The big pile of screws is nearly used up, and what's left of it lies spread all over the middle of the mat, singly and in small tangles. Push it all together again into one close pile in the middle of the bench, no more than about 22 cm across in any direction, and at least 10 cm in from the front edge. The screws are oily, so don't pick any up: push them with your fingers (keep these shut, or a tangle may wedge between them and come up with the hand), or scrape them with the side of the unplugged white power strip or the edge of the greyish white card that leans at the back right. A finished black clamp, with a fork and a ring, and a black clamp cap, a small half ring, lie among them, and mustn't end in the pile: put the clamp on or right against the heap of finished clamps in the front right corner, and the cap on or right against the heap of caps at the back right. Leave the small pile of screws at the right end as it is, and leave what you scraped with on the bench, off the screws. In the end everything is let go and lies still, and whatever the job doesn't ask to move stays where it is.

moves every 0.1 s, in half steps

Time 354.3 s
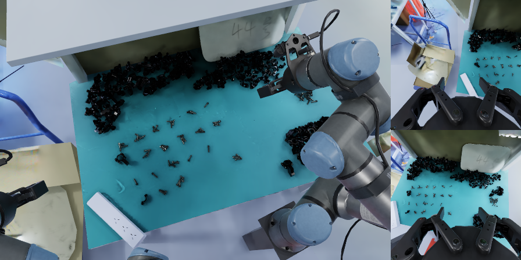C565 R559668366478588542589500546087 L401664286477587544590502543088

R478514496499498498480
R455530490497496497480
R414556482493492494481
R392572478489488493500
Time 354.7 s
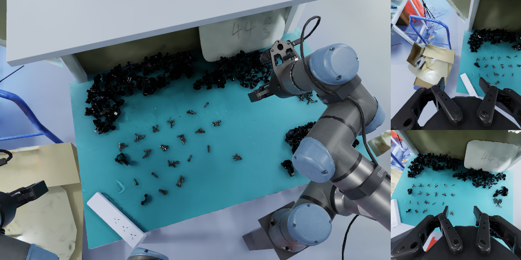C565 R550675364479590538587499549068 L401664286477587544590502543088

R372584475488486491500
R372584475488486491500
R371586473490488489500
R373586473490488489500
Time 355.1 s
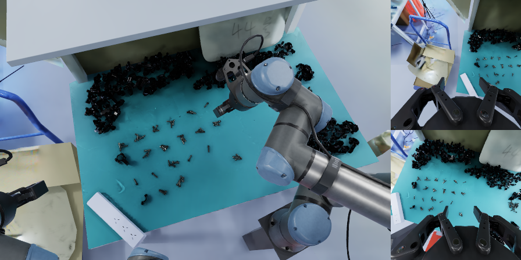C565 R526690359482593530583498556068 L401664286477587544590502543088

R373586473490488489500
R370584475488486491500
R371584473488486491500
R370582475490486491500
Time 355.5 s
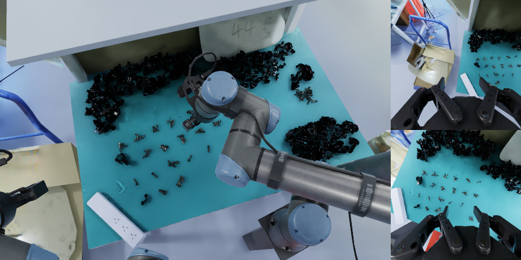C565 R503706354486596522577497563068 L401664286477587544590502543088

R371582473490488491500
R370582475490488491500
R371584473488488491500
R371584473490486491500
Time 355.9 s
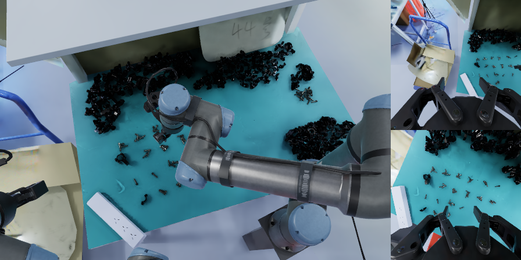C565 R480721350490598515572497569068 L401664286477587544590502543088

R371584473490486491500
R371582473490486491500
R371584473488486491500
R371584473488486491500
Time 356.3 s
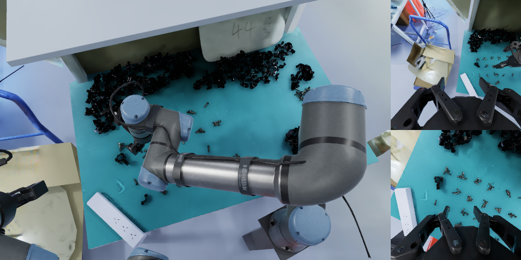C565 R456736345494600507565498576068 L401664286477587544590502543088

R373584473488486491500
R375582474490488491500
R398566478492490492500
R422552482493492494500
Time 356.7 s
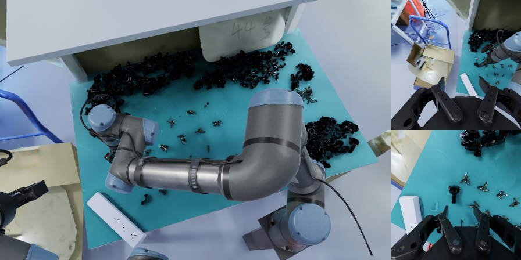C565 R435749341499600501560499580068 L401664286477587544590502543088

R461528490497494497500
R483514495
hold
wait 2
R488518505500502500500
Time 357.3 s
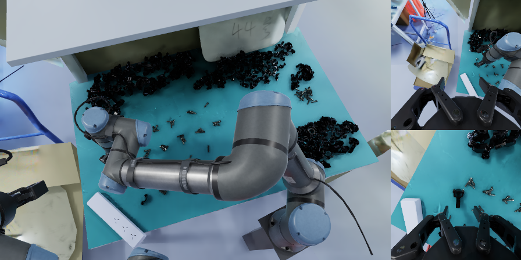C565 R432752340500600500558500581068 L401664286477587544590502543088

R474536512500506500500
R467558516500508500500
R471566517500506500500
R482562512
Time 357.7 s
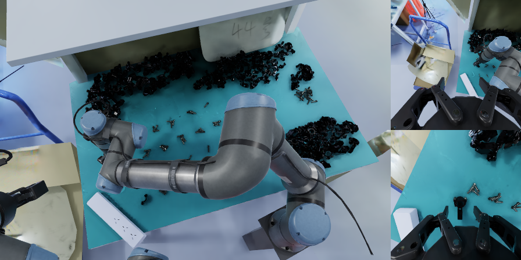C565 R427762342500600500561500579068 L401664286477587544590502543088

R492552506
R499538502
R502534501
R501520502500502500460
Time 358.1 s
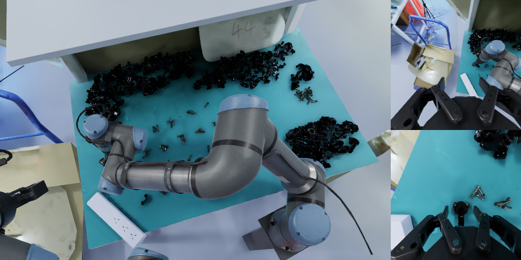C565 R426768343500600500561500579067 L401664286477587544590502543088

R501510502500502500460
R502502501500502500460
R502502501501500498460
R502502501501500498460
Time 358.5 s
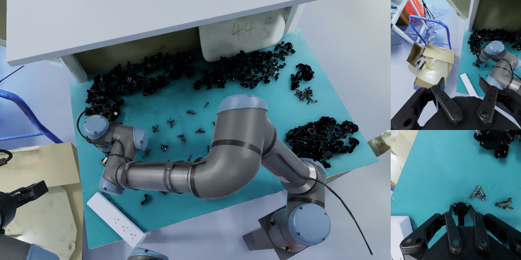C565 R426769343500600500562500579044 L401664286477587544590502543088

R502502501501500498460
R500502500500500500460
hold
R500474500
R500448500500504500490
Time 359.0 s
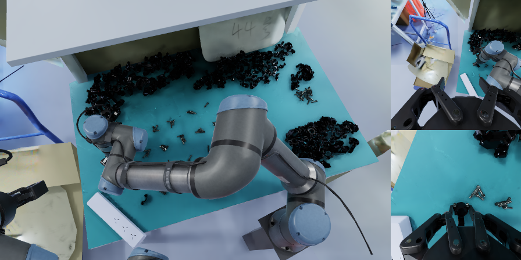C565 R426768343501600500562499579044 L401664286477587544590502543088

R518402503500526500490
R536376505499548502490
R586400510499562502490
R623442511499562502490
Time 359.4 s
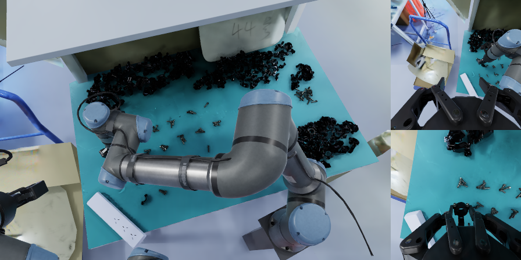C565 R436751344501600500581499558044 L401664286477587544590502543088

R649480514501558502490
R649488514501554502490
R651496516500552500490
R651496516500552500490
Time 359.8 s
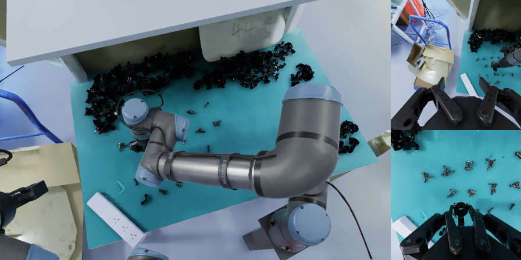C565 R464750346501600500596499527044 L401664286477587544590502543088

R651498514499552502490
R651498514501552502490
R651500514499554502490
R651500514500552500490
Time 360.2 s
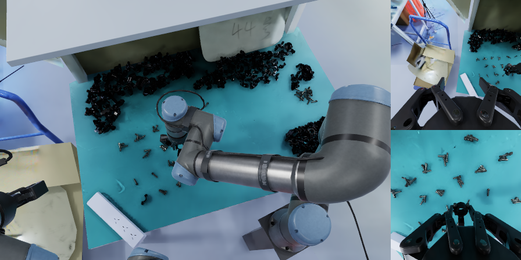C565 R492750349501600500600499493044 L401664286477587544590502543088

R651500514499552502490
R651498514501552502490
R651500514501554502490
R651500514500554500490
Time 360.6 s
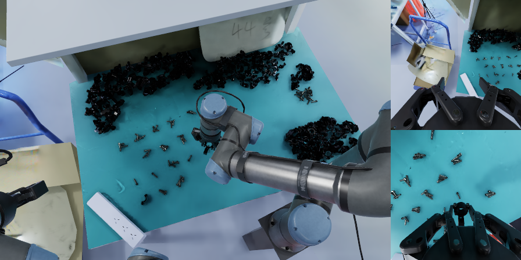C565 R520751351500600500592500461044 L401664286477587544590502543088

R651500514500552500490
R651500514500552500490
R651502514502552501490
R651502514502552501490
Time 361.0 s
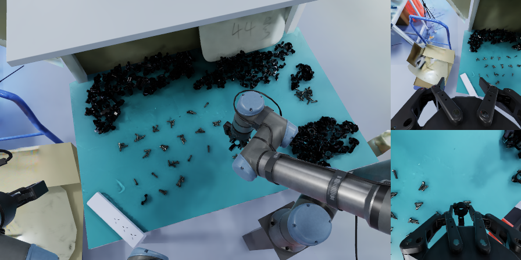C565 R548751354501600500574499433044 L401664286477587544590502543088

R653502515502552501490
R654502513499552502490
R651502514499552502490
R647502513499552502490
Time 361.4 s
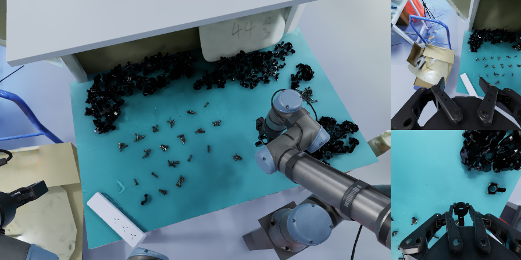C565 R576752357500600500549500413044 L401664286477587544590502543088

R619502510500542500490
R591502507500532500490
R545500503500516500490
R518498503502506501490
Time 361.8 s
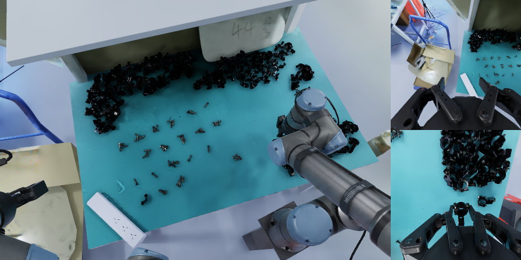C565 R591753358500600499532499405044 L401664286477587544590502543088

hold
hold
hold
hold
R503516511500520500490
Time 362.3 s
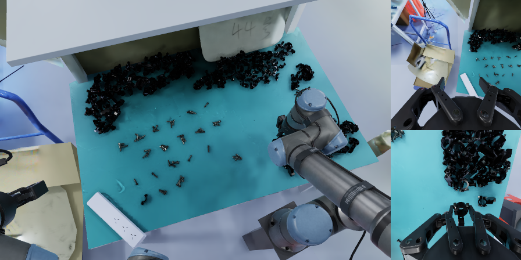C565 R591752358500600500532500405044 L401664286477587544590502543088

R507534520500540500490
R512556524500546500490
R513564520500536500490
R512558509500518500490
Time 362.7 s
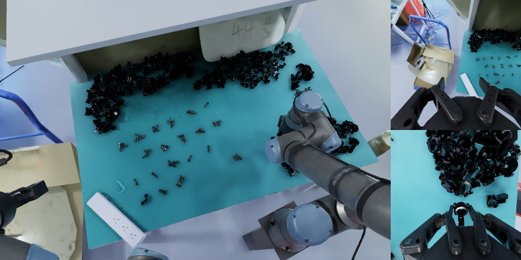C565 R593762362500600501508501400044 L401664286477587544590502543088

R509546504498508499490
R506532500
R508528500
R504516499500500500514
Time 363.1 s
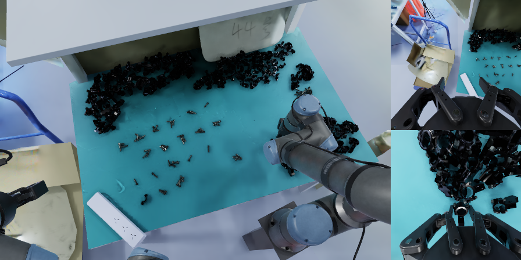C565 R594768362500600500506500400044 L401664286477587544590502543088

R502506499500500500512
R500500500500500500512
R500500500500500500506
hold
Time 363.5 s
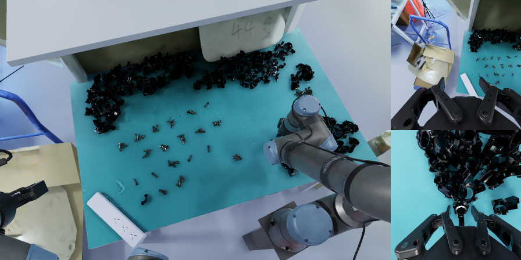C565 R594768362500600500506500400056 L401664286477587544590502543088

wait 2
R500476500
R500450500
R486408496500504500500
R475388492500508500500
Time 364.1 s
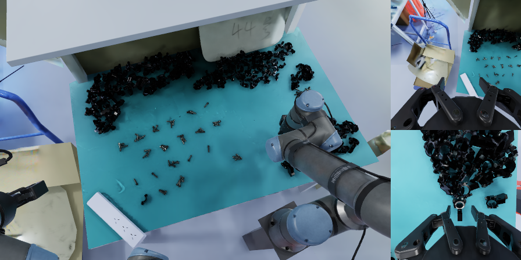C565 R594761362500600499506499400056 L401664286477587544590502543088

R432404476502512501512
R398436461502514501512
R368476449502512501511
R365492447500512500500
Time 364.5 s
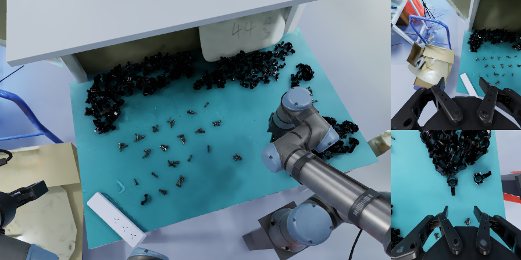C565 R578747356500600500498500400068 L401664286477587544590502543088

R364506444500510500500
R362506444500512500500
R362506444500512500500
R363506446500512500500
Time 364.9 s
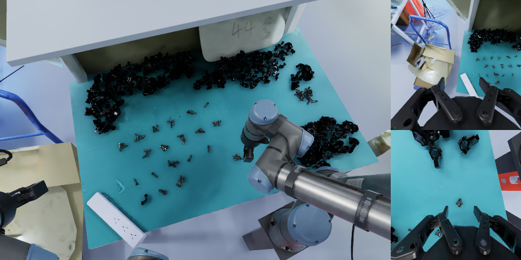C565 R549748344500600500490500401068 L401664286477587544590502543088

R363504446500510500500
R361504446500510500500
R361504446500510500500
R361506446500512500500
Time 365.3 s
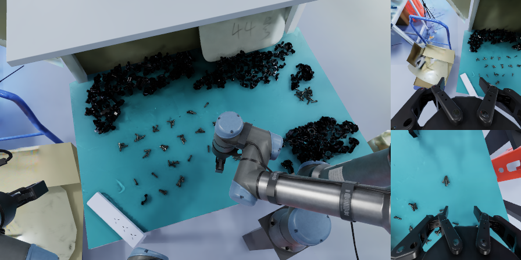C565 R524749335500600500483500401068 L401664286477587544590502543088

R361506446500512500500
R359504445500512500500
R361504446500510500500
R361504446499510502500
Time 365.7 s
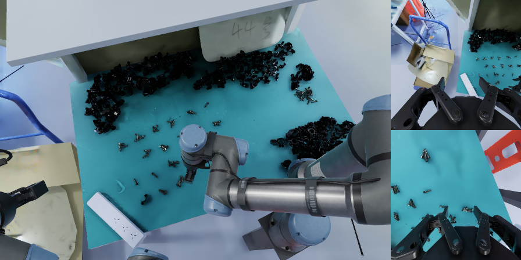C565 R499750325500600500476500403068 L401664286477587544590502543088

R361506446499512502500
R361506446500512500500
R360506443500512500500
R362506444500510500500
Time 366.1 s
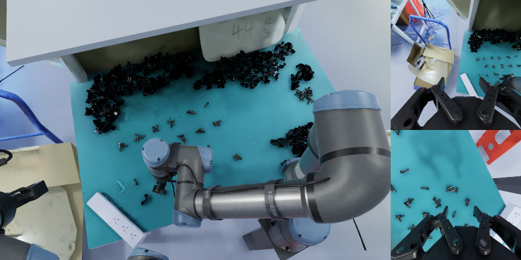C565 R473751315500600500469500405068 L401664286477587544590502543088

R366506445500510500500
R367506447500510500500
R393506458500510500500
R418504466500508500500
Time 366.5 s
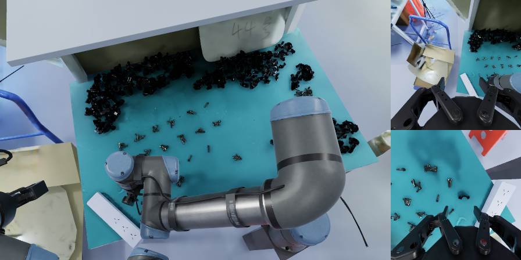C565 R451752306499600500464500407068 L401664286477587544590502543088

R461502484
R484502492
hold
hold
R512516495
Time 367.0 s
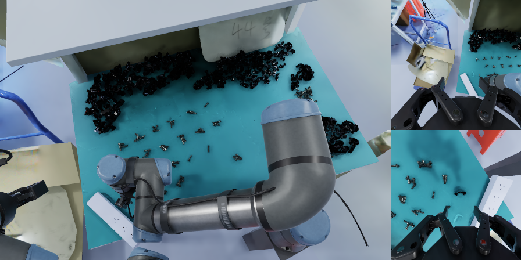C565 R448753304500600500463500407068 L401664286477587544590502543088

R524532488
R531554483500498500500
R529562485
R517560490
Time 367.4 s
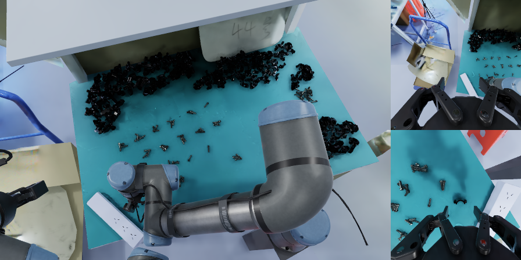C565 R453762302499600500463500407068 L401664286477587544590502543088

R508552494
R501538498
R502532501
R500516500501500498460
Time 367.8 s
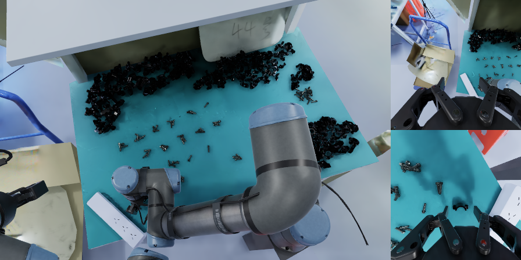C565 R453768301500600500463500407067 L401664286477587544590502543088

R500508500501500498460
R500500500500500500460
R500500500500500500460
R500500500500500500460
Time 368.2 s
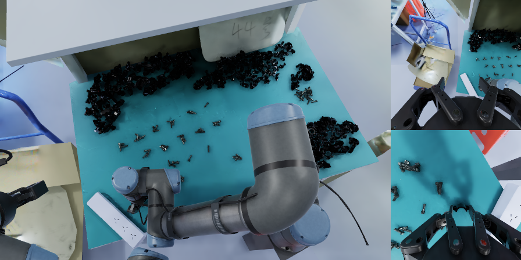C565 R453769301500600500463500407044 L401664286477587544590502543088

R500500500500500500460
R498500499500500500460
hold
hold
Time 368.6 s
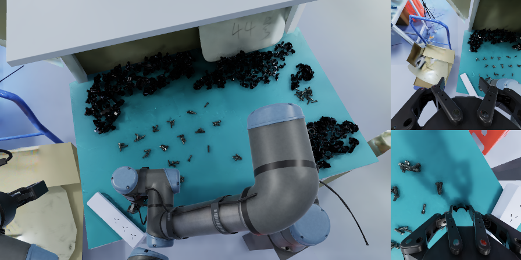C565 R453769301500600501463501407044 L401664286477587544590502543088

hold
hold
R500474500
R500448500500498500490
R511406513499484502490
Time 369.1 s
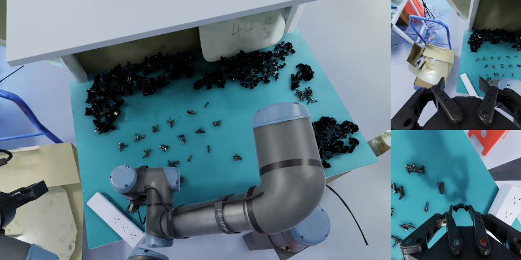C565 R454764302501600501465501406044 L401664286477587544590502543088

R520386526499470502490
R551404565499460502490
R572440591500460500490
R595480613500464500490
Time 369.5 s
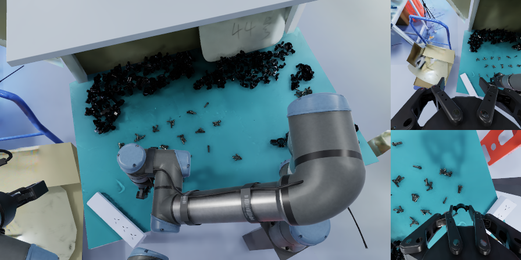C565 R463749314500600500487500401044 L401664286477587544590502543088

R595494613500466500490
R598502616500468500490
R596502616500466500490
R597502614500466500490
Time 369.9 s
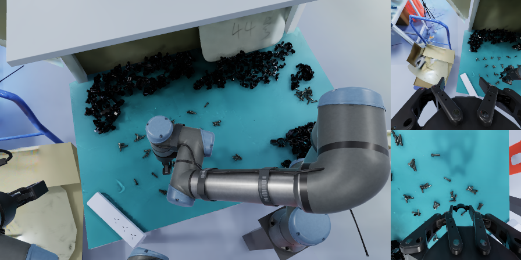C565 R480749334500600500509500400044 L401664286477587544590502543088

R597502614500466500490
R597502614500468500490 L509522498497496497500
R596502616500468500490 L515546498496494493500
R596504616500466500490 L531588493491488485500
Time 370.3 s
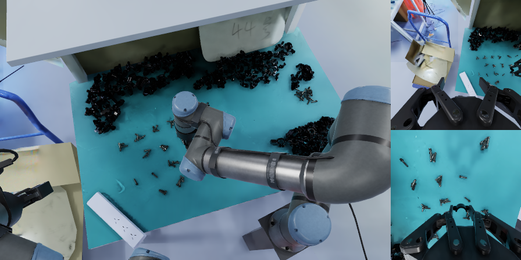C565 R498750355500600500529500404044 L402669285479588542589500545088

R596504616500466500490 L537610493490484483500
R596504616500468500490 L546630491487482480500
R596502616500468500490 L548632492487482478500
R596504616500466500490 L548634490487482478500
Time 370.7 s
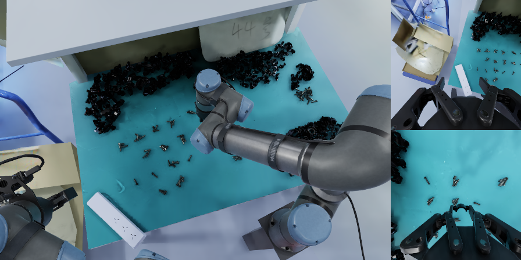C565 R515750376500600500549500413044 L411692284487594533583493555088

R596504616500466500490 L548634492487480478500
R597504614500468500490 L548636492487480480500
R597504614500468500490 L548636492487480478500
R597504614500466500490 L548636490487482478500
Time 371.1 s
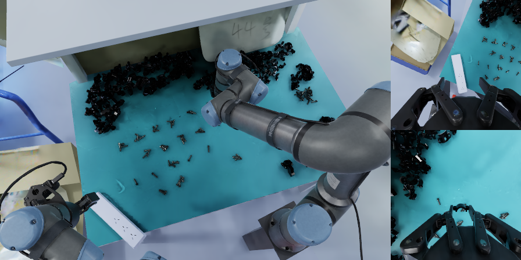C565 R533751397500600500566500425044 L419717282496597524574487566088

R597504614500466500490 L548636490487482478500
R593504611500468500490 L548634492487482478500
R592506608498468499490 L546630491487482480500
R574504587498474499490 L535602493490486483500
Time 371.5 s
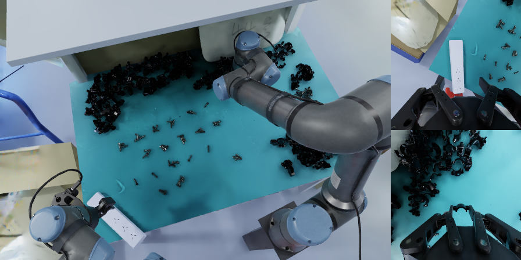C565 R549752418500600500580500440044 L428740280507598516564483575088

R559502569500480500490 L528578495491488487500
R529502532500490500490 L513540497496494493500
R513502514 L508518500
hold
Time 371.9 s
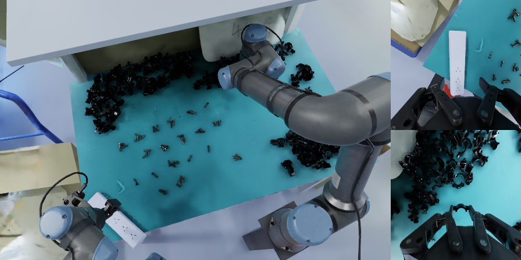C565 R555752424500600500584500445044 L430748280511599513561483578088

hold
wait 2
R510516509500494500490 L495520505
R518532519500488500490 L491540510
R523554524500486500490 L489566512
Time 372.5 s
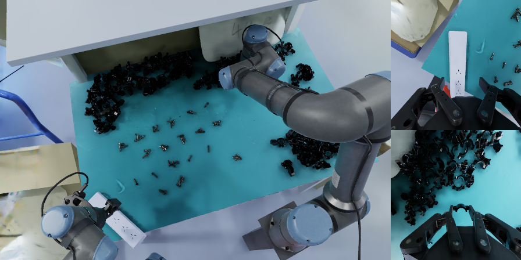C565 R556756426500600500586500449044 L429752281510599514561483577088

R519562523500488500490 L491576512
R512556516 L494576507
R508546508 L499568504
R505534503 L500550500
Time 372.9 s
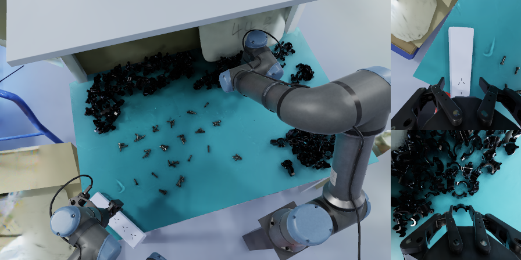C565 R558765429500600500588500453044 L428765283511599514561483577088

R505530503 L502540501
R504516501500500500514 L502520501
R502508501500500500512 L502510499
R502502499500500500512 L501500498500500500460
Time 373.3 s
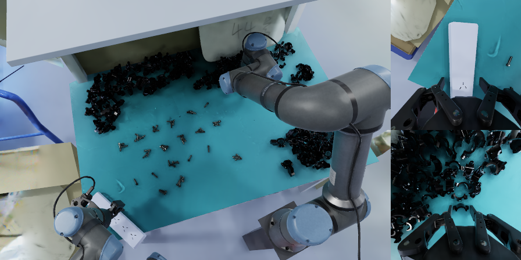C565 R559768429500600500588500453053 L428768283511599514561483577087

R502500501500502500506 L501500498500500500460
L500500500500500500460
L500500500500500500460
L500500500500500500460
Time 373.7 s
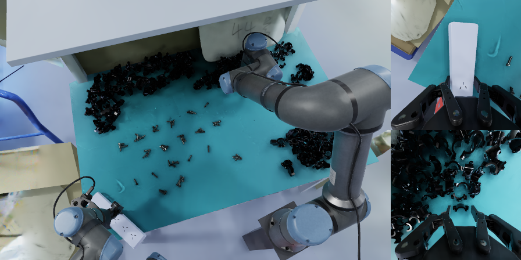C565 R559768429500600500588500453056 L428768283511598514561483577061

L500500500500500500460
R500476500 L500478500500504500460
R500452500 L499456502500508500490
R502408499504488509532 L485454544500520500490
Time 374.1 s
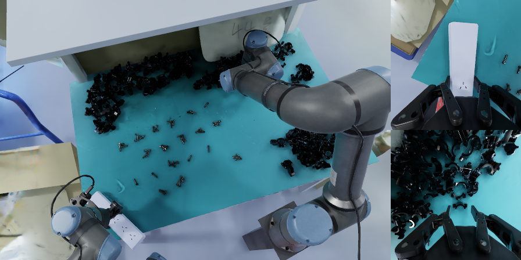C565 R559765429500600499588499452056 L428765282511598513562483576061

R505382497508478517532 L473470580500528500490
R526366486512466526531 L458490621500538500490
R545368477512464526518 L455496635501542502490
R572380463513462528506 L449500648500546500490
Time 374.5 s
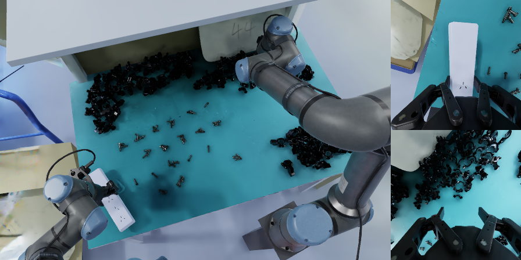C565 R565741426485599505595516472088 L421761304514598510579483558061

R583388457511464528500 L451500650500546500490
R593400452511464528500 L451502640500542500490
R595400452512464526500 L458506630500538500490
R595402450514464526500 L470522585500528500490
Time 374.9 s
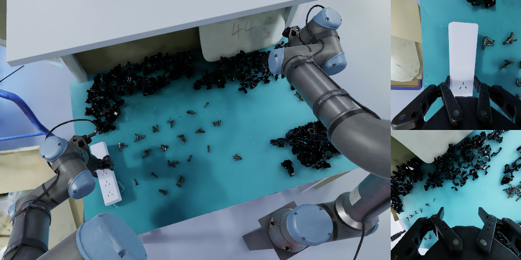C565 R581722418467594506594534496088 L413762329516598506592482536061

R596400448512466526500 L483538549500522500490
R595398452514466526500 L497540512500510500514
R595396452512464526500 L500528508
R593400454514464526500 L516512508
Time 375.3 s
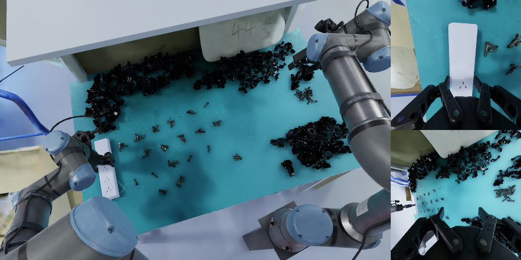C565 R599704409450587503585548519088 L412768333517598505594482530070

R591402453512466526500 L533504515
R574424461509474521500 L550500521500502500489
R557442471506480516500 L558500525500500500490
R528472487504490507500 L561500528500500500490
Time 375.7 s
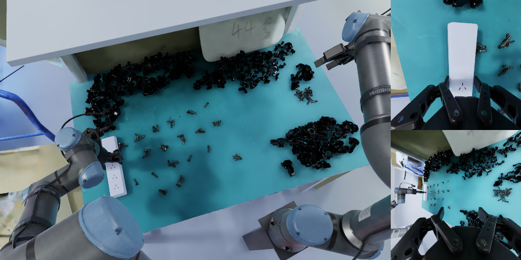C565 R612691402440580499574557535088 L421768337517598505594483530065

R512488495503496503500 L561500528
L561500528
L561500528
L561500528
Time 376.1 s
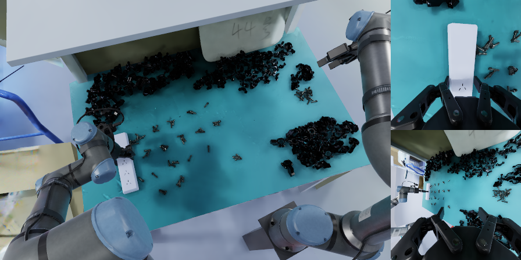C565 R613691402439579499574557536088 L432769341517598505594483530065

L561498528
L561498528
L561500528
L561500528
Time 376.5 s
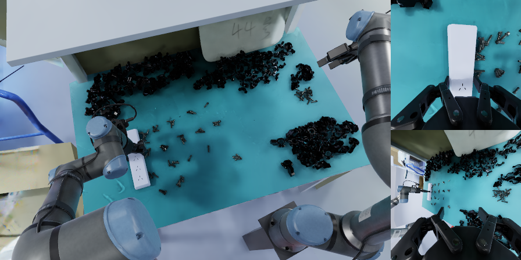C565 R612691402439579499574557536088 L443768346517598505594483530065

L561500528
L560500530
L561500528
L563500529
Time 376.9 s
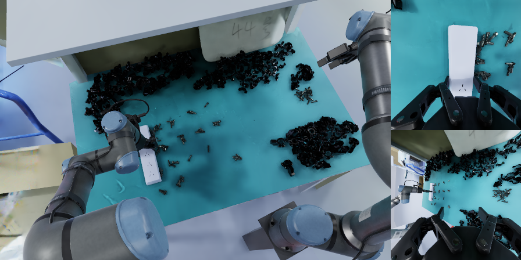C565 R612691402439579499574557536088 L454768351517598505594483530065

L563500529
L561500528
L561500528
L561500528
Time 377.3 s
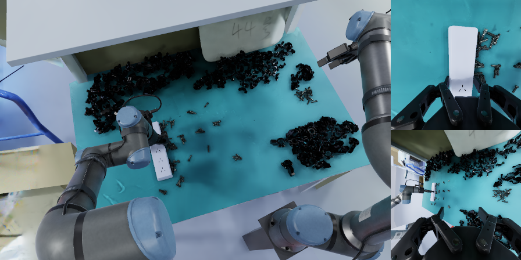C565 R612691402439579499574557536088 L465768356517598505594483530065

L563500529
L554500524
L548500521
L528500511
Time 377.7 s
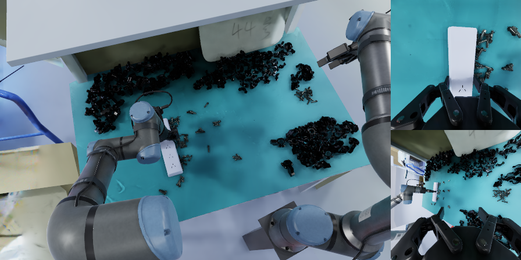C565 R612691402439579499574557536088 L474768360517598505594483530065

L513500505
hold
hold
hold
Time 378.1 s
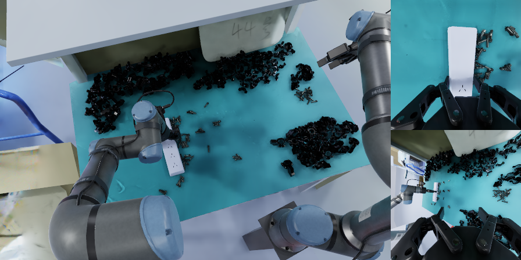C565 R612691402439579499574557536088 L475768360517598505594483530065

L500500500500500500460
L500498500502500501460
L488478497502500501460
L479458494500500500460
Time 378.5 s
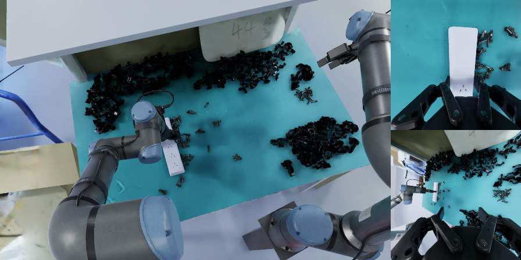C565 R612691402439579499574557536088 L474767360517598505594483530061

L472434482500494500460
L473422476500488500460
L468442434502480501490
L460470399500478500490
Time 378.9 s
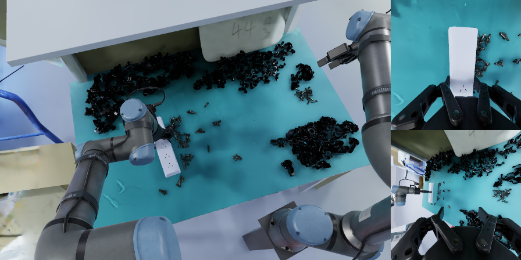C565 R612691402439579499574557536088 L469756352516598506591482537061

L455494369500476500490
L454494368499474502490
L454496366501474502490
L455498364501474502490
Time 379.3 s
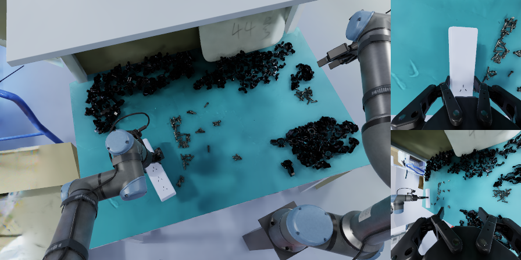C565 R612691402439579499574557536088 L461756328515599509584483551061

L454498366502474501490
L456500367500474500490
L463522395500474500490
L475546421500476500490
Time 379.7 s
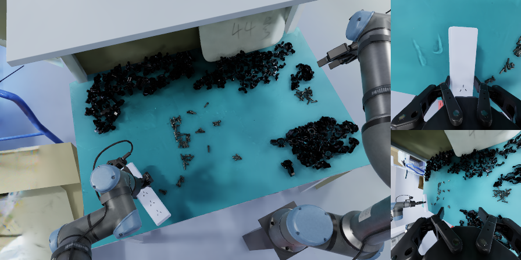C565 R612691402439579499574557536088 L453758306513599511575483564062

L487562464500484500490
L494560484500494500490
L501544502500500500514
L504530499
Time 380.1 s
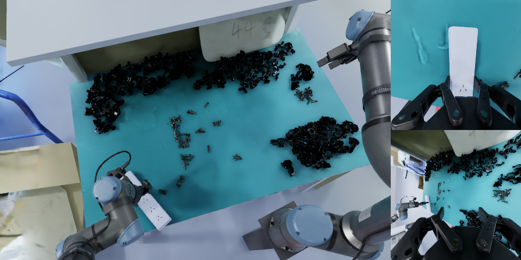C565 R612691402439579499574557536088 L452767303513598512572483568063

L516512510
L528506520
L543500534500500500489
L547498541500500500489
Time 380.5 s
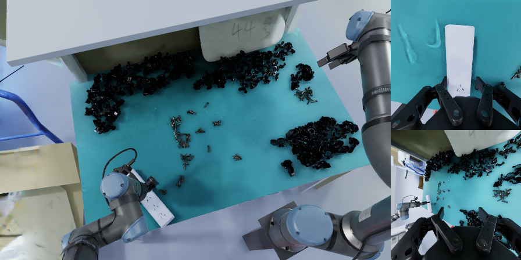C565 R612691402439579499574557536088 L458768307513598512572483568070

L551500542500500500489
L551500544
L553500543
L553498543
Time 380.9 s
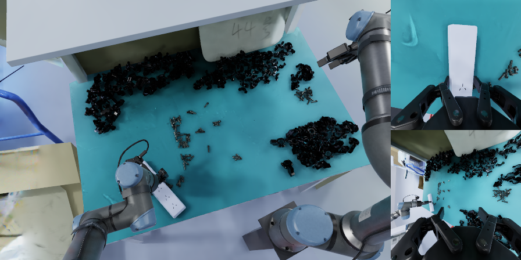C565 R612691402439579499574557536088 L467768315513598512572483568065

L551498542
L551500542
L551500544
L553500543
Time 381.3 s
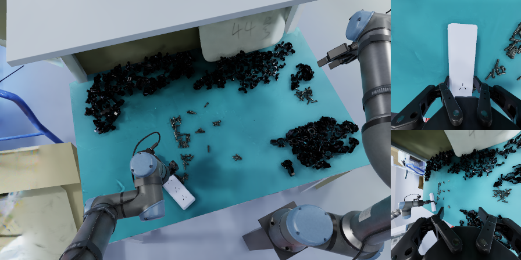C565 R612691402439579499574557536088 L477768322513598512572483568065

L553500543
L554500541
L551500542
L551500542
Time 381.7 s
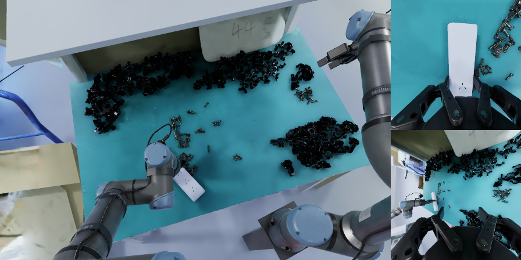C565 R612691402439579499574557536088 L486768330513598512572483568065

L551500542
L553500543
L553500543
L553500543
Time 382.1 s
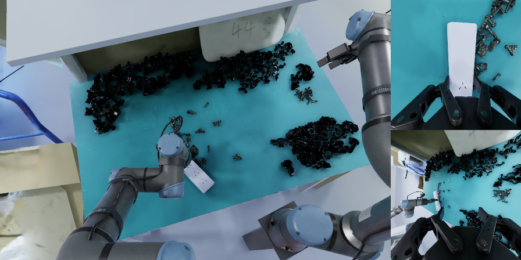C565 R612691402439579499574557536088 L496769338513598512572483568065

L551500542
L551500542
L546500537
L541500531
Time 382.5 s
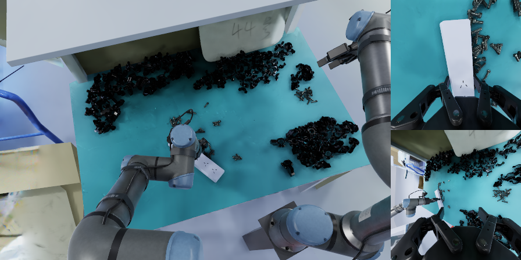C565 R612691402439579499574557536088 L505769345513598512572483568065

L524500519
L510500509
hold
hold
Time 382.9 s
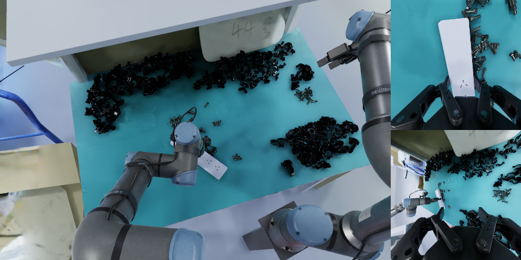C565 R612691402439579499574557536088 L507769347513598512572483568065

hold
L498500499500482500500
L498500499500466500500
L499500498500470500460
L499498498500488500460
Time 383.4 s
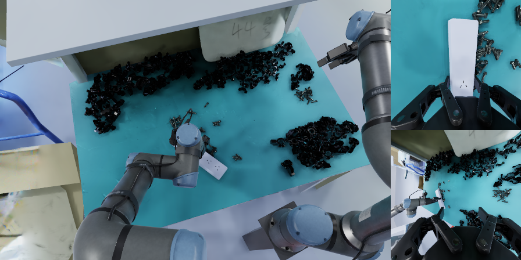C565 R612691402439579499574557536088 L507769347511598513561483578063

L492478492500500500460
L484458483500500500460
L487434478502484501460
L496426474500466500460
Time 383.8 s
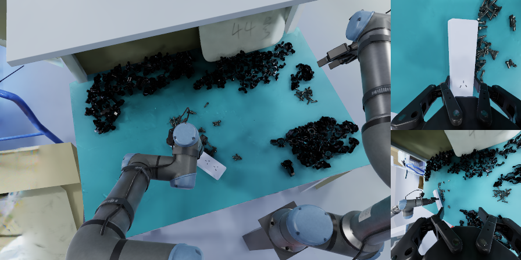C565 R612691402439579499574557536088 L505763344511598514559483579062

L540444459500444500490
L575468443500436500490
L608492427500426500490
L610494425500424500490
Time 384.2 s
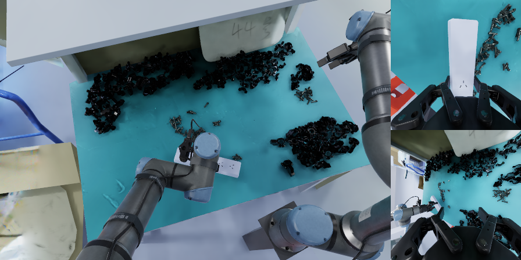C565 R612691402439579499574557536088 L519756334503599517518483597062

L615500422500422500490
L613500424502422501490
L587524442502424501490
L562546458500428500490
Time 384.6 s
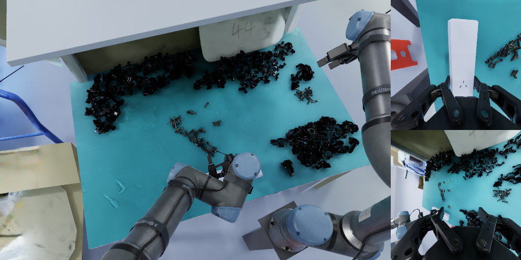C565 R612691402439579499574557536088 L537758321495598517470483594062

L527562482500456500490
L512558493500482500490
L498544501500500500514
L498530501
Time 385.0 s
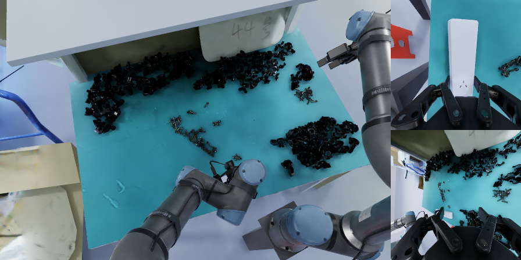C565 R612691402439579499574557536088 L540767320493598516458483589063

L490512516
L482506528
L474500545500500500489
L470500552500500500489
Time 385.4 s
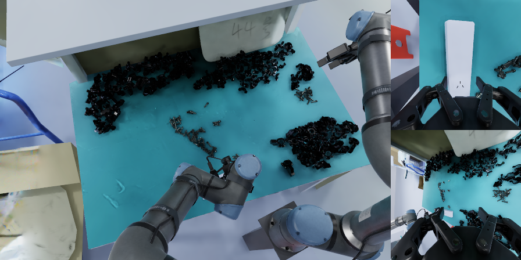C565 R612691402439579499574557536088 L537768325493598516458483589070

L467500557500500500489
L467502557
L467500557
L467500557
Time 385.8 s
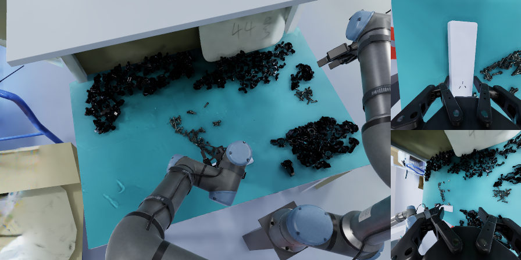C565 R612691402439579499574557536088 L532769335493598516458483589065

L467500557
L467500557
L467502557
L467500557
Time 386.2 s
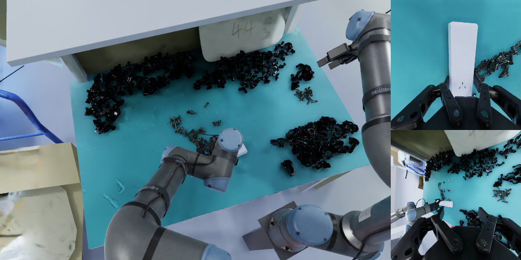C565 R612691402439579499574557536088 L525769346493598516458483589065

L467502557
L467500557
L467500557
L467500557
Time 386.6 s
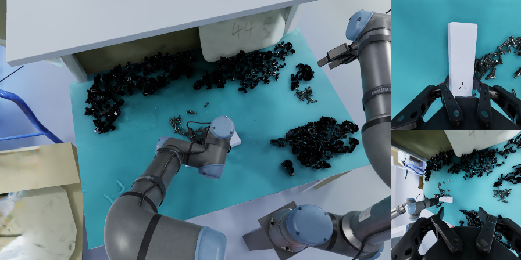C565 R612691402439579499574557536088 L519768357493598516458483589065

L470500550
L474500545
L485500525
L493500513
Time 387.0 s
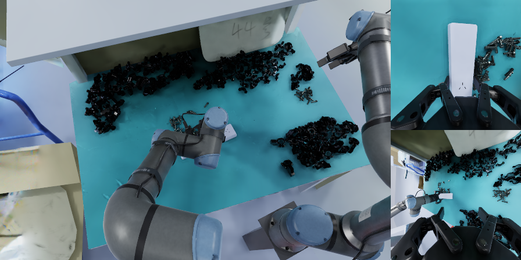C565 R612691402439579499574557536088 L515768364493598516458483589065

hold
hold
hold
L501500498500500500460
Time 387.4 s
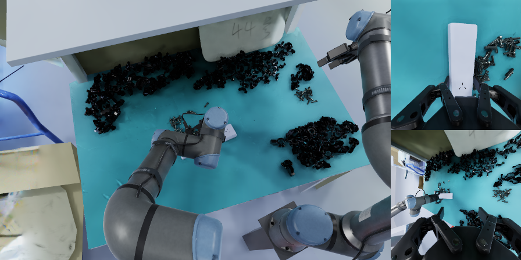C565 R612691402439579499574557536088 L515768364493599516458483589064

L501500498500500500460
L505476487500500500460
L510454478500500500460
L520430485500468500460
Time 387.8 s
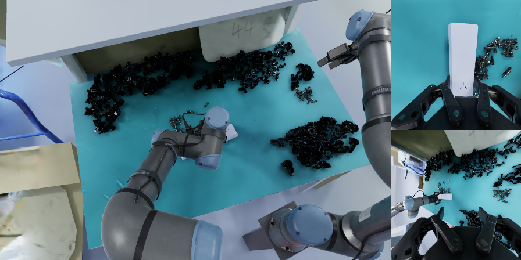C565 R612691402439579499574557536088 L516764361493599515456483588061

L528424503500438500460
L554444547502408501490
L573472579502402501490
L588496599500394500490
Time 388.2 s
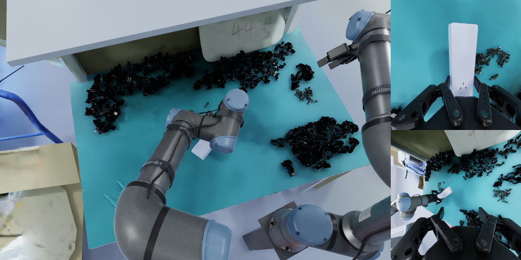C565 R612691402439579499574557536088 L527755371485598509417483552061

L587500597500394500490
L588500597500394500490
L588502599500396500490
L574522581500396500490
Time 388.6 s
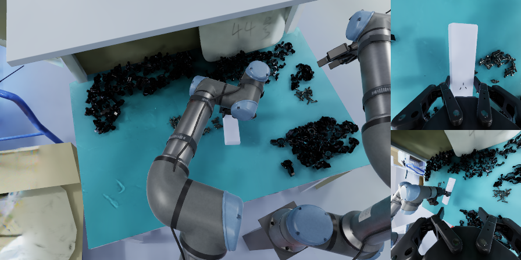C565 R612691402439579499574557536088 L542756389483599498402483488061

L558544563500396500490
L532566529500430500490
L515564514500466500490
L499550498500494500514
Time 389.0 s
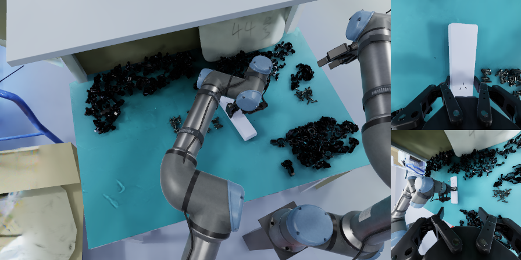C565 R612691402439579499574557536088 L548765395485598492414483452061

L496532499
L486510492
L476494490500500500496
L465490485500502500489
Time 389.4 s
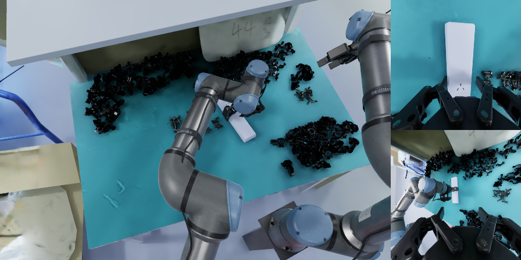C565 R612691402439579499574557536088 L546769394485598491415482451075

L459492483500500500490
L452496479
L452494479
L448496476
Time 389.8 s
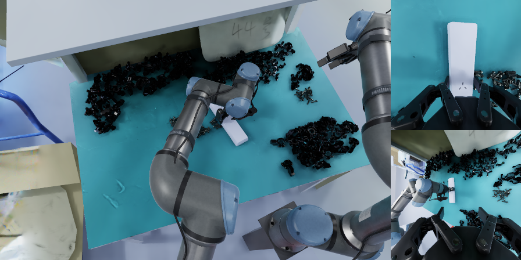C565 R612691402439579499574557536088 L537769390485598491415482451065

L446494476
L442496475
L442496477
L442496475
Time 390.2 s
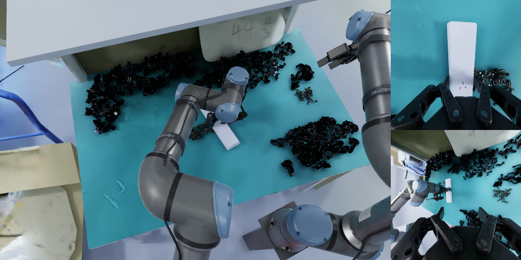C565 R612691402439579499574557536088 L527769385485598491415482451065

L444496475
L444496475
L442498475
L450498479
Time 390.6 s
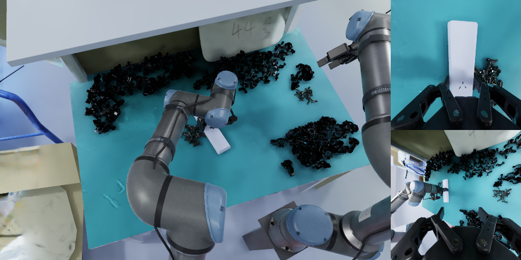C565 R612691402439579499574557536088 L517769381485598491415483451065

L456498480
L474498489
L487498495
hold
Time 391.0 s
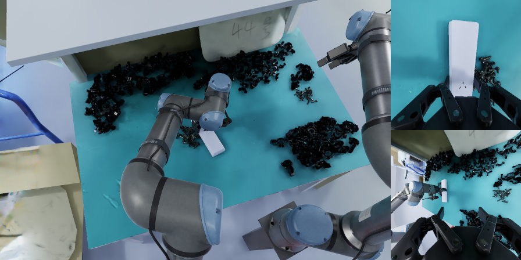C565 R612691402439579499574557536088 L513769379485598491415483451065

hold
hold
hold
L500496500500502500460
L499496502500504500460
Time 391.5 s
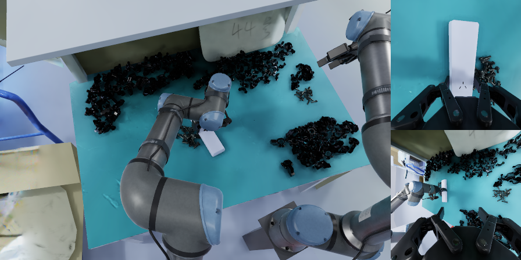C565 R612691402439579499574557536088 L512769379485598491414482452063

L516486510500504500460
L532476519500502500460
L557482529500500500460
L568498534500500500460
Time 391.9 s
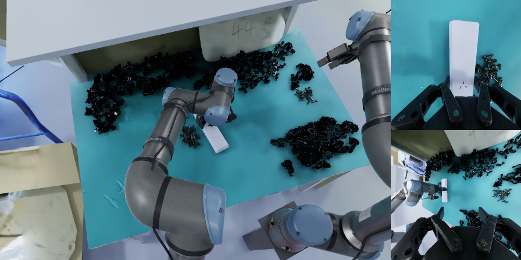C565 R612691402439579499574557536088 L519765383484598492414482452062

L568512534
L559520528
L533518515
L515510506
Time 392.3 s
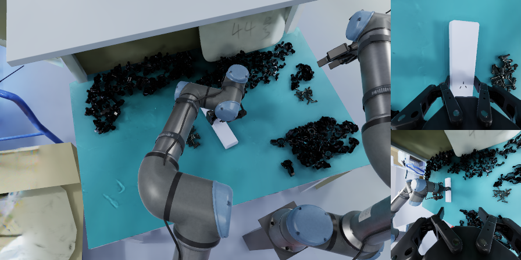C565 R612691402439579499574557536088 L527767387484598492414483452062

L502502499498500499516
L502500499498500499516
L502478499500500500526
L502462499500500500522
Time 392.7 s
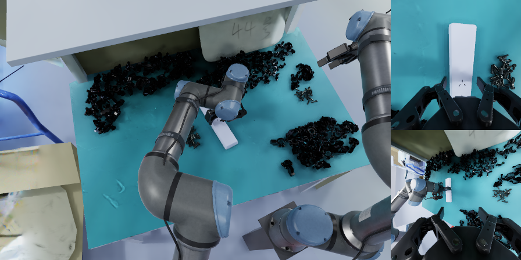C565 R612691402439579499574557536088 L527765387484598491414482452083

L506426502501500498510
L511404505
L520386509
L524384512
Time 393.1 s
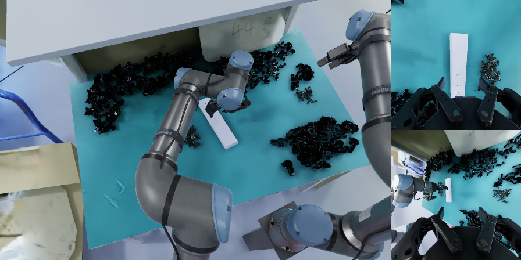C565 R612691402439579499574557536088 L529748388485599492414483452088

L524406510
L517432506
L510472503
L506490502
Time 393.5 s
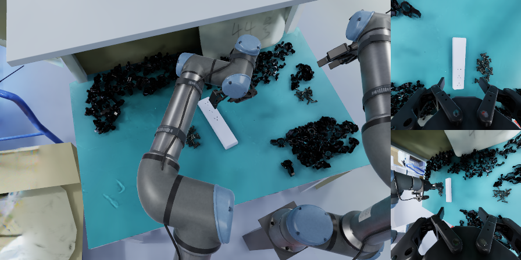C565 R612691402439579499574557536088 L531736390485599492414483452088

L504506499
L504506499
L505506497
L503506497
L502504499
hold
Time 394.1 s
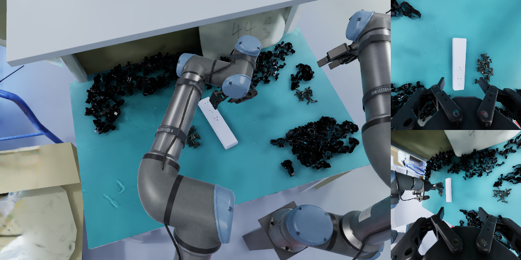C565 R612691402439579499574557536088 L532736389485599492414483452088

hold
hold
hold
hold
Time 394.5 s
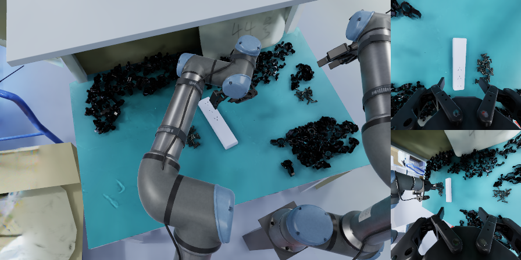C565 R612691402439579499574557536088 L532736390485599492414483452088

hold
hold
hold
hold
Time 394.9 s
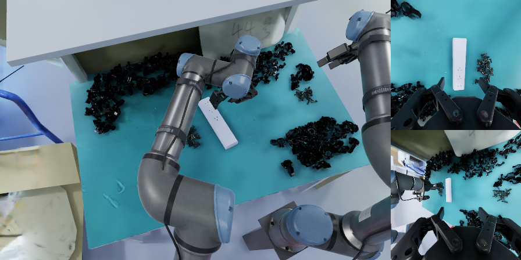C565 R612691402439579499574557536088 L532736390485599492414483452088

hold
hold
hold
hold
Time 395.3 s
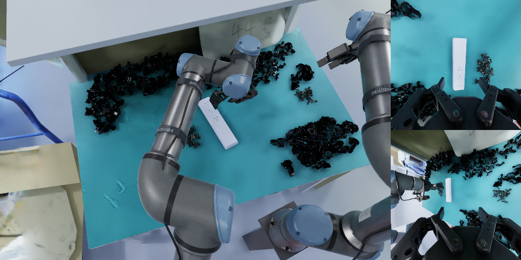C565 R612691402439579499574557536088 L532736390485599492414483452088

done
